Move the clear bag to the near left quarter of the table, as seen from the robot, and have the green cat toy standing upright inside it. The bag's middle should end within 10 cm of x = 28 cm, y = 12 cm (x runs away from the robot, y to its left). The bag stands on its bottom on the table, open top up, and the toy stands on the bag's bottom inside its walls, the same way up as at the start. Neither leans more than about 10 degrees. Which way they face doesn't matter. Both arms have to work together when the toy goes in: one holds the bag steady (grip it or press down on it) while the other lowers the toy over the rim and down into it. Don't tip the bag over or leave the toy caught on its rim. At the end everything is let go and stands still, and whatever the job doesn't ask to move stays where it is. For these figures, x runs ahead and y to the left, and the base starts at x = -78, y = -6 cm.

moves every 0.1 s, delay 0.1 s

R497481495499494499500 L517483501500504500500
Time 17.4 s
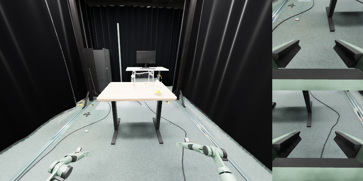C521 R608693409499570572600501501078e612647272 L386703397500567574600501499077e382649257 E500521

R493457493500488498500 L534468501500508500500
R493451493500487498500 L539461502501508499500
R494451492500487497500 L538462502500508499500
R494453491499487497500 L538463502500509499500e491497518
R493452492499487497500 L539462502501509499500e491496520
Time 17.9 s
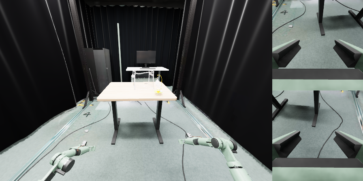C521 R605674403487572568598498522078e623645276 L404684398512566574599499485076e382648262 E500521

R493452492500487497500 L538462502500508500500
R493454491500487498500 L538462503500508500500
R493454491499487498500 L538461504501509500500
R493454491499486497500 L538461503501509500500
R493453492500486497500 L538461502500508499500
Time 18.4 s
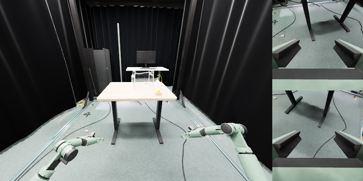C521 R601652397474576560589495546078e635638288 L425662399525565572595499469076e381646275 E500521

R493454492500487498500 L539460503500508499500
R493455491500487498500 L538461503501509500500
R493455491500487497500 L538461504501509500500
R492455492500487497500 L539461504500508500500
R492456491500486497500 L540460503501509499500
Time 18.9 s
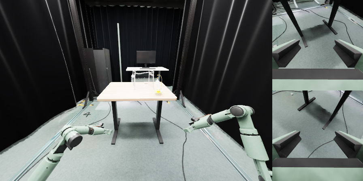C521 R598629392464579550574492566078e642625305 L446641400537563568589498454076e387640294 E500521

R493456491500486498500 L539460503501509499500
R493457491499487498500 L538460503500508500500
R492458490499487497500 L539459503501508500500
R492457491500486497500 L540459504501509499500e515472537
R492458491500486498500 L539460504501509499500e514469536
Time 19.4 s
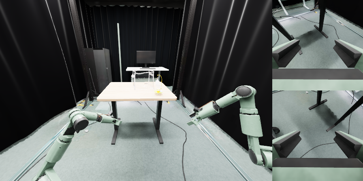C521 R594607386456582536555492583078e643608323 L468618401549561562580497440076e398629314 E500521

R492458490500487498500 L539459503501508500500
R492459490500487498500 L538459503501508500500
R492460490500487498500 L539459504501509499500
R492461490500487497500 L539460503500509499500
R492460490500486497500e500458518 L538459503500508500500e515460527
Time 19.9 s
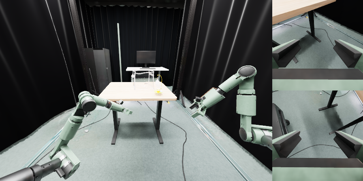C521 R590587380453585522532493595078e639590336 L489597402560560553568497427076e407612330 E500521

R493461490499486498500e492461514 L538459503501508500500e511456521
R494464489502488501500 L538459504501508499500
R494476494500493498500 L522475502501505500500
R495477494500492499500 L522475502501505500500
R495480496499494498500 L516484502499503500500e497471502
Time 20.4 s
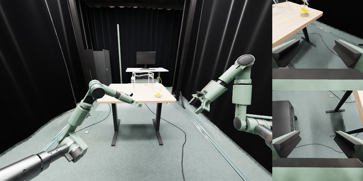C521 R587579374452587511511493599078e635580342 L507585403567558546558497418076e414600338 E500521

R495477494500493499500 L521475502500504500500e499464506
R496480496500493498500 L514484502500503501500
R496477494500493499500 L521474502500504499500
R496481496499494498500 L516484502500504500500
R495478495501492499500 L522475502501505500500e503463505
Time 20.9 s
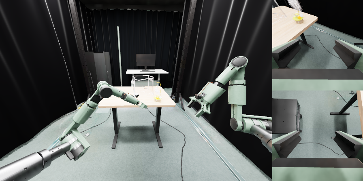C521 R586583371453588503498495600078e631582343 L518587404571557541551497414076e416597339 E500521

R496480496500494499500 L515484502499503500500e498468504
R496478494500493500500 L521474502500504500500
R496481496500494498500 L515484503500503501500
R495479494500493499500e483478504 L522474501500505499500
R496481496500494499500 L515484501500504500500e501468504
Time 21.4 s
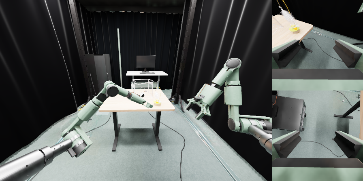C521 R584586368456590496485497599078e629583344 L528588404575557535544497410076e419592340 E500521

R495478494500493500500 L522474501501505500500e504459506
R496482496500494498500 L515483503500503501500
R495479495501493499500 L521475503500504500500
R496482496500494499500 L516484502499503500500
R496479494500493500500 L522475502500504499500
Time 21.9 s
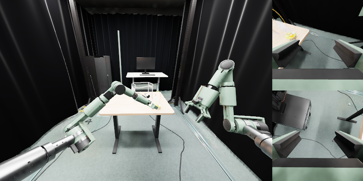C521 R582588365459591489473499596078e624584344 L539589405578556529536498407076e423586341 E500521

R496483496500493498500 L515484502500504500500e503465503
R495480494500492499500 L521475502500504500500e508454504
R496482496500494499500 L515483502500503501500
R498490501 L504491501
R499496501 L498501501
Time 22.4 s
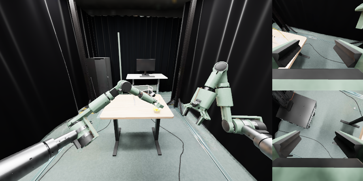C521 R580591362463591483462502593078e623585344 L548588405580554524530498404076e428580342 E500521

R499498501 L498502502
R499498501 L499502502
R499498501 L499502501
R499498501
hold
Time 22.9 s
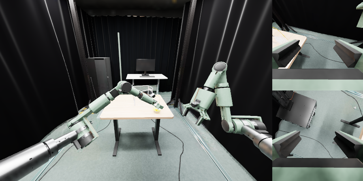C521 R580592362463591483462502593078e623585345 L548590405580555524530498405076e428580342 E500521

B505500501
B510500502
B515499502
B518499502
B519499503
B520499503
B520498503
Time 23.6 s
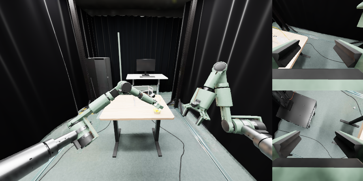C521 R580592362463591483462502593078e623585344 L548590405580555524530498405076e428580342 E500521

B520498503
B520498503
B520498503
B520498503
B520498503
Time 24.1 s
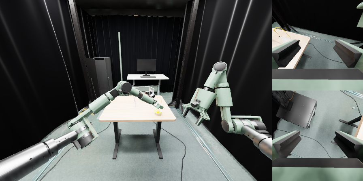C521 R580592362463591483462502593078e623585344 L548590405580555524530498405076e428580342 E500521

B520498504
B520498504
B520498504
B520497503
B520497503
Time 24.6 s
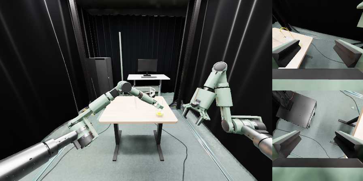C521 R580592362463591483462502593078e623585344 L548590405580555524530498405076e428580342 E500521

B520497503
B520498503
B520498503
B520498503
B520498504
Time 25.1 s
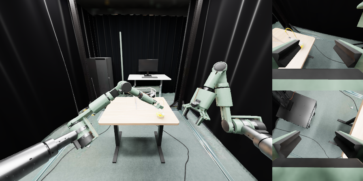C521 R580592362463591483462502593078e623585344 L548590405580555524530498405076e428580342 E500521

B520498503
B520498503
B520498504
B520497504
B520497503
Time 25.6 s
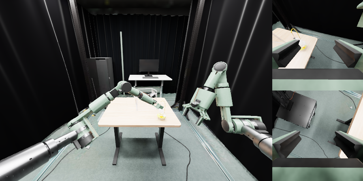C521 R580592362463591483462502593078e623585344 L548590405580555524530498405076e428580342 E500521

B520497503
B520498503
B520498503
B520498503
B520498504
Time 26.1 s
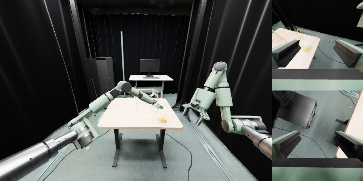C521 R580592362463591483462502593078e623585344 L548590405580555524530498405076e428580342 E500521

B520498504
B520498504
B520498503
B520498503
B520498503
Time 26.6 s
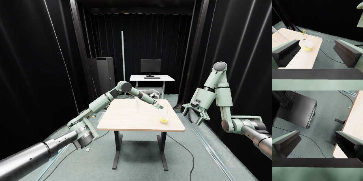C521 R580592362463591483462502593078e623585344 L548590405580555524530498405076e428580342 E500521

B520498503
B519498503
B520497503
B520497503
B520497503
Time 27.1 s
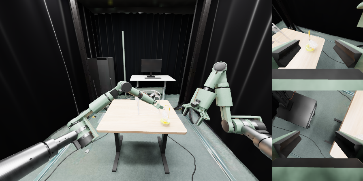C521 R580592362463591483462502593078e623585344 L548590405580555524530498405076e428580342 E500521

B520498504
B520498504
B520498503
B520498503
B520498503
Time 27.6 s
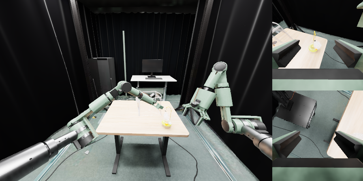C521 R580592362463591483462502593078e623585344 L548590405580555524530498405076e428580342 E500521

B520498504
B520498504
B520498503
B520498503
B520498503
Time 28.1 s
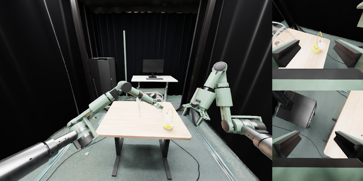C521 R580592362463591483462502593078e623585344 L548590405580555524530498405076e428580342 E500521

B520498503
B520498503
B520498504
B520499504
B520499503
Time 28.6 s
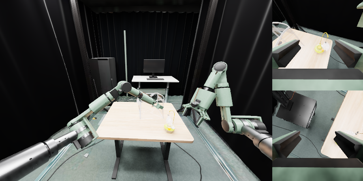C521 R580592362463591483462502593078e623585344 L548590405580555524530498405076e428580342 E500521

B520499503
B520499503
B520499503
B520499503
B520499504
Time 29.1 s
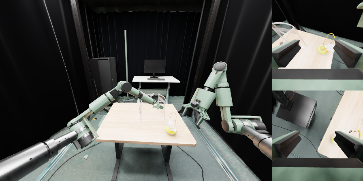C521 R580592362463591483462502593078e623585344 L548590405580555524530498405076e428580342 E500521

B520499503
B520499503
B520500504
B520500503
B520500503
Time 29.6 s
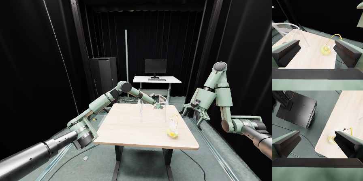C521 R580592362463591483462502593078e623585344 L548590405580555524530498405076e428580342 E500521

B520500503
B520500504
B520500504
B520500503
B520500503
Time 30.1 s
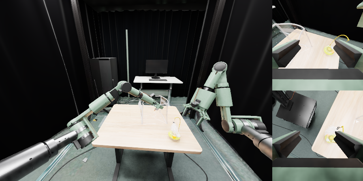C521 R580592362463591483462502593078e623585344 L548590405580555524530498405076e428580342 E500521

B520500503
B520500503
B520500503
B520500504
B520500504
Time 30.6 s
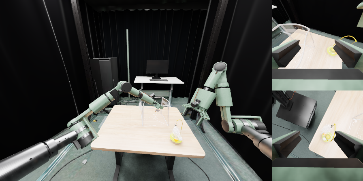C521 R580592362463591483462502593078e623585344 L548590405580555524530498405076e428580342 E500521

B520500503
B520500503
B520500503
B520500503
B520500504
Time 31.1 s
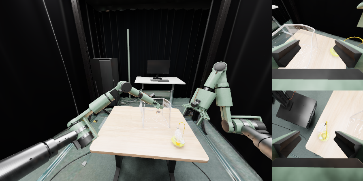C521 R580592362463591483462502593078e623585344 L548590405580555524530498405076e428580342 E500521

B520500504
B520500503
B520500503
B515501503
B511501502
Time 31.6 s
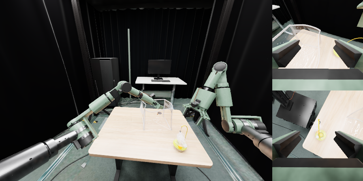C521 R580592362463591483462502593078e623585344 L548590405580555524530498405076e428580342 E500521

B506501501
hold
hold
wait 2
R499503499497500505500 L503504500
R497508498495499510500 L507509499
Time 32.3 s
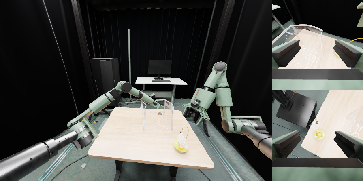C521 R580592362462591483462502592078e623585344 L548590405580555524530498405076e428580342 E500521

R497510497495499511500 L507510499
R497509497496499510500e523513488 L507509499
R497508497496499509500e526511488 L506509499e497498501
R498507498496499508500 L506509499e495497502
R498506498496499507500 L504507501500499499500
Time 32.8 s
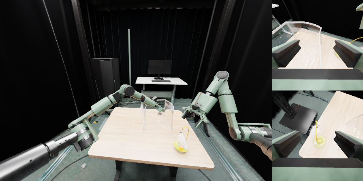C521 R578596361446581475459501591078e631592339 L552596405580555524529499404076e429582341 E500521

R499506498497499507500e515508490 L504506500
R498505499497500507500e517507490 L504506499
R499505499497500506500 L504505499e498495502
R499504498498499505500 L503505500e497493503
R499503498498500504500 L502504501
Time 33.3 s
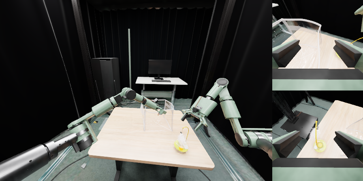C521 R578599361437572470458501591078e636597335 L554600404580555524530498405076e429582341 E500521

R499503499498500504500e510503494 L502503501
R499503499498499503500e512501494 L502502500
R500503500499500503465 L502502499499500500465
R499502500499500503465 L502503500499500500465e497493503
R499502499498500503473 L503502500500500500473e496493503
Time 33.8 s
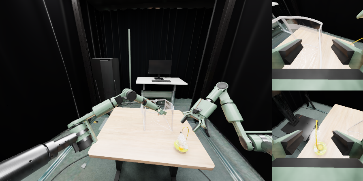C521 R577601360433567467458501591059e639600332 L555602405580555524530497405059e428582341 E500521

R499502499498499504493 L501502501501500500492
R499503499499499504506 L502502500500500500505
R499502499499500503500e507503495 L502503500
R499502499498500503500e507502495 L502503500
R499503499498500503500 L503502499
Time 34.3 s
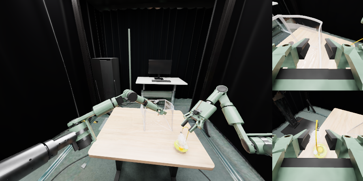C521 R576602360429561465457500590040e640602330 L556603405580555524531497405039e428580342 E500521

R499503499498500503500 L502502500e496494503
R499502499499500504500 L502503500e496493503
hold
hold
hold
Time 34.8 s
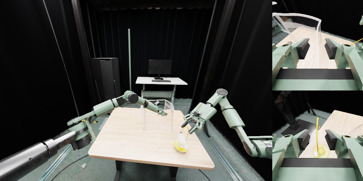C521 R576604359426557464457501590040e641604328 L557605404580555524530498405039e428579342 E500521

hold
hold
L503500502500497500536
L506500503500495500536
L506499504501496500526
L506499503501497500508
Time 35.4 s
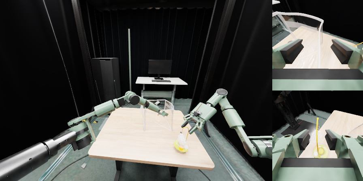C521 R576604359426557464457501590040e641604328 L558605406579555528535497406071e429579342 E500521

L505499503500497500500e503491501
L504500503500497500500e502490502
L503499503
L503499502500498501466
L503499502500497500466
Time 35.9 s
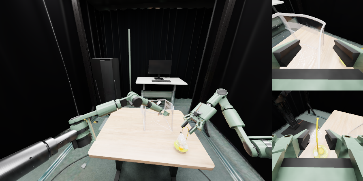C521 R576604359426557464457501590040e641604328 L561605407577555532540497408071e431576342 E500521

L503499502500498500475
L503500503500498500494
L503500502500498500506
L503499502501498500500e501489502
L504500502500498500500e501488502
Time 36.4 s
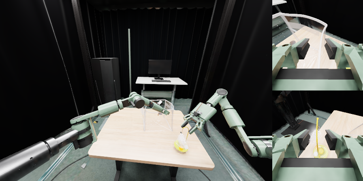C521 R576604359426557464457501590040e641604328 L563605408576555535544497410040e433575341 E500521

L503499503500498501500
L503499502500497500500
L504499501
L503500501501499501500
hold
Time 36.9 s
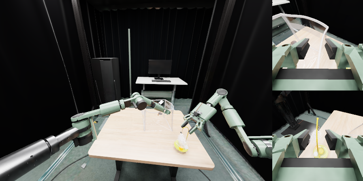C521 R576604359426557464457501590040e641604328 L564605410574555538547497412040e434572341 E500521

Le498494502
Le497495502
hold
hold
hold
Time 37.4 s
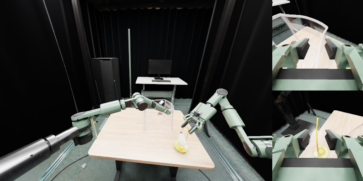C521 R576604359426557464457501590040e641604328 L565605409574556539548498412040e435571341 E500521

hold
hold
hold
hold
L499488500500502499535
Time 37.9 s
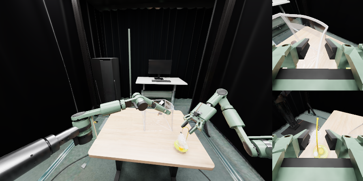C521 R576604359426557464457501590040e641604328 L565606409573556539548498412040e435570341 E500521

L499477500500503499535
L499473502499503500525
L498473503499504500508
L495483505500504500500
L493495507500503500500
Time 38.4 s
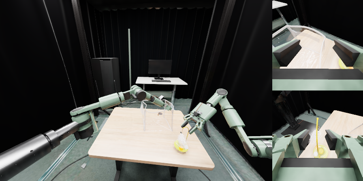C521 R576604359426557464457501590040e641604328 L564594410576555534542498409074e435565342 E500521

L496499504
L498504501500501499500
L499508501500502500500e497499501
L499509501e499497501
L499507501500501500500
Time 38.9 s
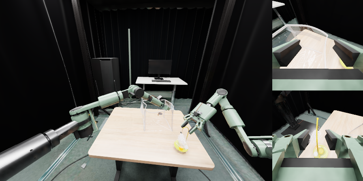C521 R576604359426557464457501590040e641604328 L562597412577556531539498408074e434564343 E500521

L499507500
L499507500
L499505501499501500500
L500504501500501500467
L500504501500500500467
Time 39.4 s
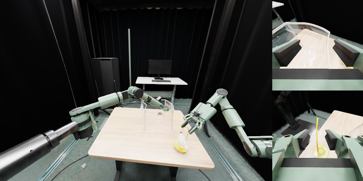C521 R576604359426557464457501590040e641604328 L561599413578555530537498407070e434565343 E500521

L500504499500501500475
L500504499500501500495
L500504500500501500505e499495501
L500504500e499495501
L500503500
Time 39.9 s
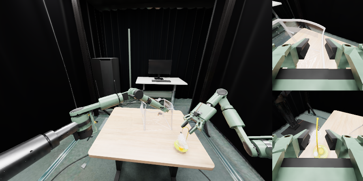C521 R576604359426557464457501590040e641604328 L562602412578555528535498406040e434566343 E500521

L500503500
L500504500
L500504500
L500503500500501500500
L500503500
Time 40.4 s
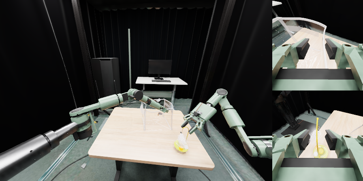C521 R576604359426557464457501590040e641604328 L561604413578555528535498406040e433566343 E500521

L500503500
hold
hold
hold
hold
R500500500500500500476 L502499494500501500475
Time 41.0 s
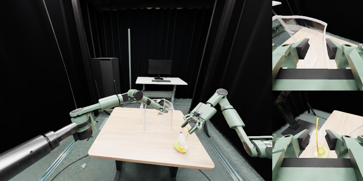C521 R576604359426557464457501590040e641604328 L561605413578555528535498406040e434567343 E500521

R500500500500500500476 L504499489500501500475
R500499500500500500484 L504500490500500500483
R500499500500500500487 L502500495500500500486
R500500500500500500489 L500499500500500500488
R500500500500500500494 L500500500499499500494
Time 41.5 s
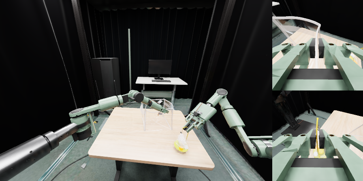C521 R576604359426557464457501590004e641604328 L563604408579555527533498406006e433567343 E500521

L500500500499499500495
L499500500499500500495
L500499500500500500495
R493476503 L489486495
R485452505500501500499 L477474489
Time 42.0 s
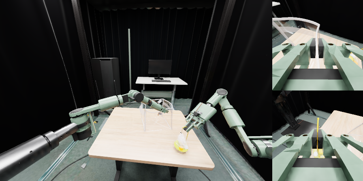C521 R576603360426557464457501590002e640603329 L562604408579555527534497406005e430566343 E500521

R478445508501504500499 L465469485
R474449509500507500499 L457468482
R470451510501507500499 L454468482
R468452511501507500499 L455469482
R467455511501507501499 L455468481
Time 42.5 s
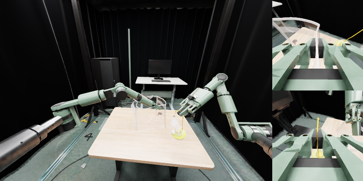C521 R563576364423557471467502594002e631590340 L542589397578556527534496406005e407562349 E500521

R466458511501507501499 L455468481
R480476506501503500499 L474481490e476496499
R495492501e489494502 L493493499e496502499
Re494502501
hold
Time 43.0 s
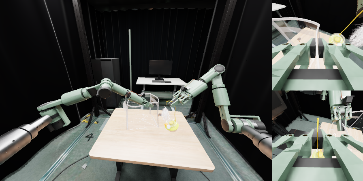C521 R552566368421557478474500596002e622584345 L528582392578556527535497406005e392562350 E500521

hold
hold
hold
hold
hold
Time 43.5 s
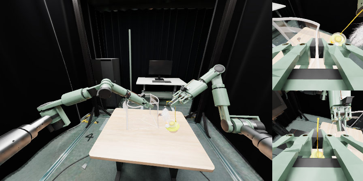C521 R552566368421557478474500596002e622584345 L528583392578556527535497406005e392562350 E500521

hold
hold
hold
hold
hold
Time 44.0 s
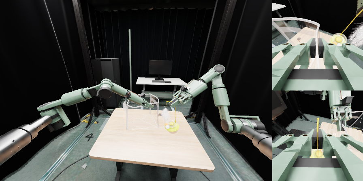C521 R552566368421557478474501596002e622584345 L528583392578556527534497406005e392562350 E500521

hold
hold
hold
hold
hold
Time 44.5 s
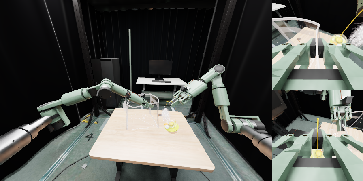C521 R552566368421557478474501596002e622584345 L528583392578556527534497406005e392562350 E500521

hold
hold
hold
hold
hold
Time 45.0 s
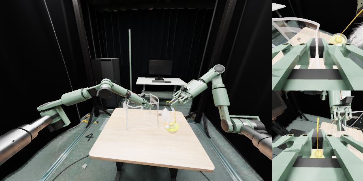C521 R552566368421557478474501596002e622584345 L528583392578556527534497406005e392562350 E500521

hold
hold
hold
hold
hold
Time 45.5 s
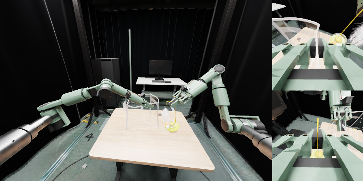C521 R552566368421557478474501596002e622584345 L528583392578556527534497406005e392562350 E500521

hold
hold
hold
hold
hold
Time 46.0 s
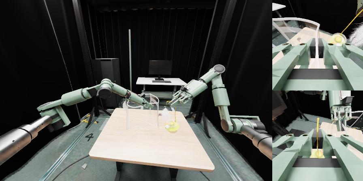C521 R552566368421557478474501596002e622584345 L528583392578556527534497406005e392562350 E500521

hold
hold
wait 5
R496495501500502500499 L496501497
R492491503 L490503495
R490490503500502500499 L488504495
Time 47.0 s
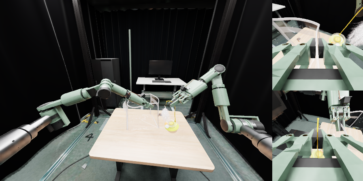C521 R551566368420557479475501597002e621585345 L528583390579556527534498406005e391563350 E500521

R490489503500503500499 L488504494
R491490503500502500499 L488504494
R491489503500502500499 L488504494
R493491502 L491503496
R493492502500502500499 L491504496
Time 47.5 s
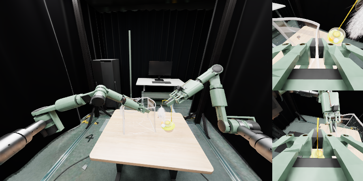C521 R546566369419556482479501598002e618585345 L522590387579556527534498406005e384569348 E500521

R492492503500503500499 L489505495
R491491503 L488505495
R491492503500502500499 L488506495
R491491503 L488505495
R491492503500502499499 L489506495
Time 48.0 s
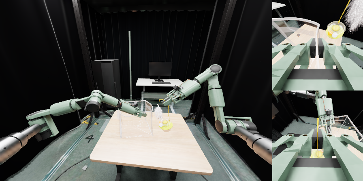C521 R542565371419556486484501599002e615586345 L516596384579556527534498406005e378574346 E500521

R492492503 L490504495e491507494
R491493503500502500499 L490505495e491508494
R490493503 L489507495
R490493503500502500499 L489506495
R491492503 L489506495
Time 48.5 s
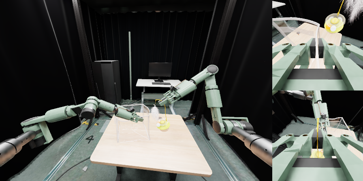C521 R537566373418557489487501599002e612587345 L510604381579556527534498406005e372580343 E500521

R490493504500502500499 L489507495
R490492504500503500499e490496500 L489507495
R491494503 L490506496
R490493503500502500499 L490506496
R489494504 L491508495
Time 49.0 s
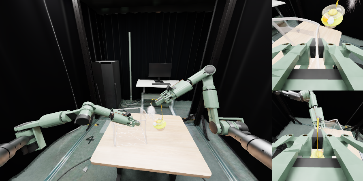C521 R532566374418556492492501600002e607588345 L505610379579556527534498406005e366585339 E500521

R488493504500502500499 L490508495
R488494504500503500499 L490509495
R488494504 L490509495
R488493504500502500499 L490508495
R489494503 L491507496
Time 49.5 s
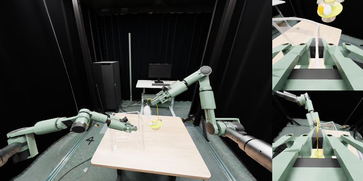C521 R526567377418557496496501600002e603589345 L500619376579556527534498406005e361590335 E500521

R489496504500501499499 L492508497
R488495505500502500499 L493508497e494506490
R487495504500502500499 L493509497e494507490
R487496504500502500499e482498498 L494509497
R487495505e483495498 L494508496
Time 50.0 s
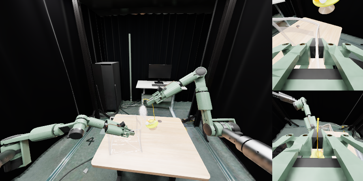C521 R520569379418557499500501600002e599590344 L496627374579556527534498406005e357596330 E500521

R486496504500502500499 L494508497
R488495505 L493508497
R487496505500501500499 L493508497
R491496503 L495505498
R491498503500501499499 L498502499
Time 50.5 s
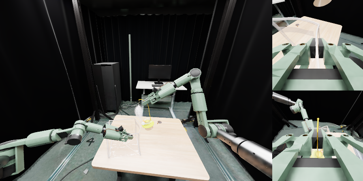C521 R513571381417556502503501600002e592591343 L493634373579555527534499406005e354599326 E500521

R488498504500502499499
R487496505
R487498505500502500499
R486498504
R487497505500502500499
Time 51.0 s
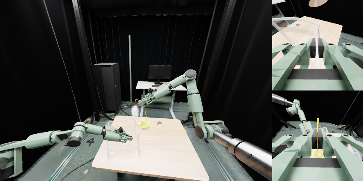C521 R507573384418557504506501600002e587592342 L492636373579555528534499406005e353601325 E500521

R486497505
R487497504500501500499
R491498503e490497497
R491499504500502500499 L500502500
R488499505 L500503500
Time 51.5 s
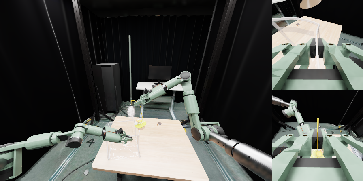C521 R501575386418557507509501600002e582593340 L492638373579555527534498406005e353602324 E500521

R486499505500501499499 L500502500
R487498505500502500499
R487498504
R487499505500502500499
R486500505 L500502500
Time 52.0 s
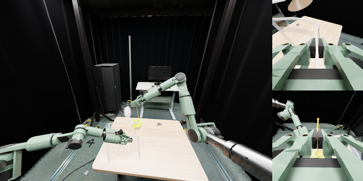C521 R494577389418557510512500599002e577594339 L492641373579555528534498406005e354603323 E500521

R487499505500502500499
R491499503
R492501503e496495498
R490504505500502499499
R489506505
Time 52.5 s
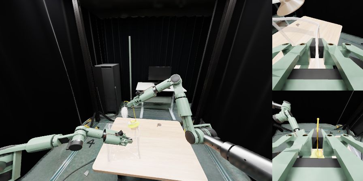C521 R488579391418557512515501599002e572594337 L492643373579555527534498406005e354604323 E500521

R489505505500502500499
R488505505500502500499
R488506506500502500499
R491505505e501501499
R494507503500502500499e504504499
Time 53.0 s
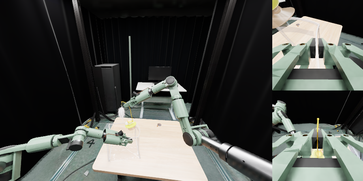C521 R482583394419557515519500598002e569595335 L492643373579555528534499406005e354604323 E500521

R496511503
R497513503500501500499
R497512503500502500499
R497512504
R497513504
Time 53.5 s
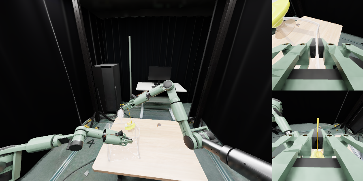C521 R480588396420557518522500598002e570599333 L492643373579555528534499406005e354604323 E500521

R497513503500502500499
R498509502
R499509501
R500512501
R500512502
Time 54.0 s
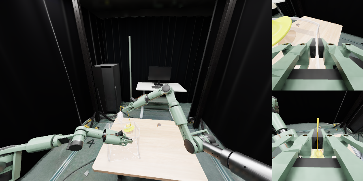C521 R479595398420557520524500597002e570603331 L492643373579555528534499406005e354604323 E500521

R500513502
R501513502
R501513502e508506498
R500514501e508506498
R501513502
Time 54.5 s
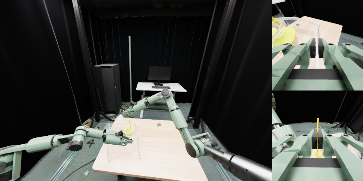C521 R479602398420557520524500597002e572606329 L492643373579555528534499406005e354604323 E500521

R500509501
R501509501
R501511501
R501513501
R502513501
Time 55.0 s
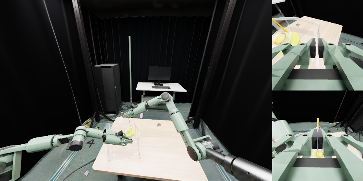C521 R480608399420557520524500597002e574610328 L492643373579555528534499406005e354604323 E500521

R502513501
R501514501
R501513501
R502513501
R501509500
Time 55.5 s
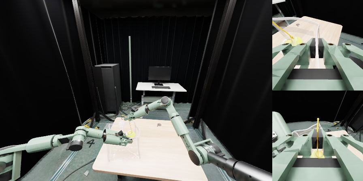C521 R480616400420557520524500597002e575613325 L492643373579555528534499406005e354604323 E500521

R501509500
R501512501
R501513501
R501513500e508504498
R502513500e508504498
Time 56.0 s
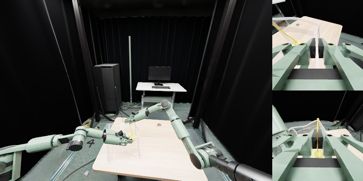C521 R481622400420557520524500597002e576616323 L492643373579555528534499406005e354604323 E500521

R502513501
R501513501
R501513500
R501509500
R501508500
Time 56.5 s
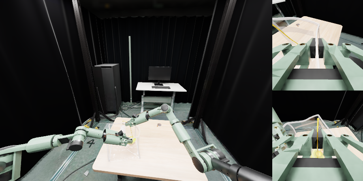C521 R482630400420557520524500597002e579619322 L492643373579555528534499406005e354604323 E500521

R500509500
R500509500
R500508500
R500507499
R500506499
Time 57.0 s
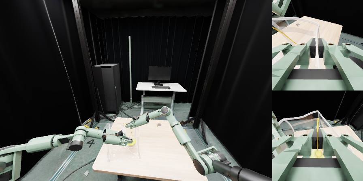C521 R482634401420557520524500597002e579621320 L492643373579555528534499406005e354604323 E500521

R499506500
R499506500
R500505500
R500504500e506500501
R499503499e506500501
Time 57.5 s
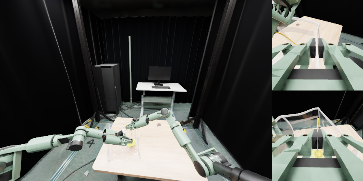C521 R482638400420557520524500597002e580622319 L492643373579555528534499406005e354604323 E500521

R501503500
R500503501
R500503500
R500503500
R500503500
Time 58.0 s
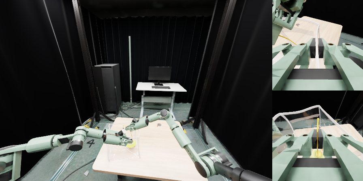C521 R482640400420557519524500597002e581622319 L492643373579555528534499406005e354604323 E500521

R500503500
R500504500
R500503500
R500503500
hold
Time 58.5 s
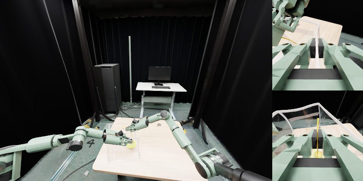C521 R482642400420557520524500597002e581623318 L492643373579555528534499406005e354604323 E500521

hold
hold
hold
hold
hold
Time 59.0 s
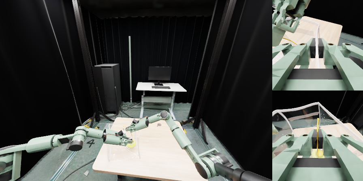C521 R482642401420557520524500597002e581623318 L492643373579555528534499406005e354604323 E500521

R500500500500500500533 L500500500500500500529
R500499500500500500533 L500500500500500500529
R500499500500500500527 L500500500500500500524
R500500500500500500508 L500499500500500500507
hold
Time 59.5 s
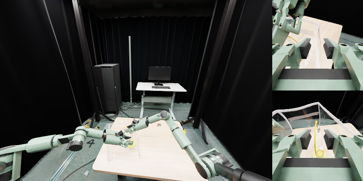C521 R482642401420557520524500597033e581623318 L492643373579555528534498406032e353604322 E500521

hold
hold
R513479496 L487479495
R527459493 L474459490
R532455493 L470453491
R531454493 L470453490
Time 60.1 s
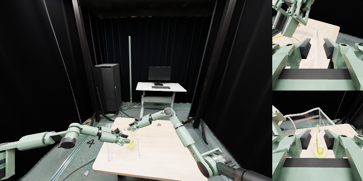C521 R489633398420557519524501597033e585623320 L486633369579555527534498406032e348599322 E500521

R518473496 L482473495e484487495
R504494500 L495494500e497501497
R500499500
hold
hold
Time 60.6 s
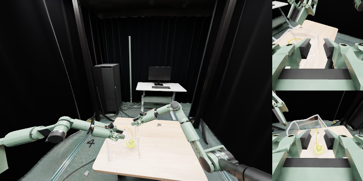C521 R495622397420556520524500597033e588621323 L480623368579555528534498406032e341593321 E500521

hold
hold
hold
hold
hold
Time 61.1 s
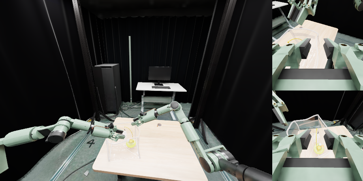C521 R495622397420556520524500597033e588621323 L480623368579555528534498406032e341593321 E500521

hold
hold
hold
hold
hold
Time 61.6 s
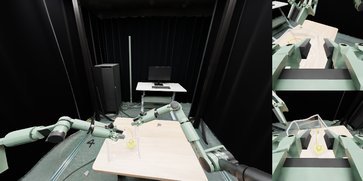C521 R495622397420556520524500597033e588621323 L480623368579555528534498406032e341593321 E500521

done
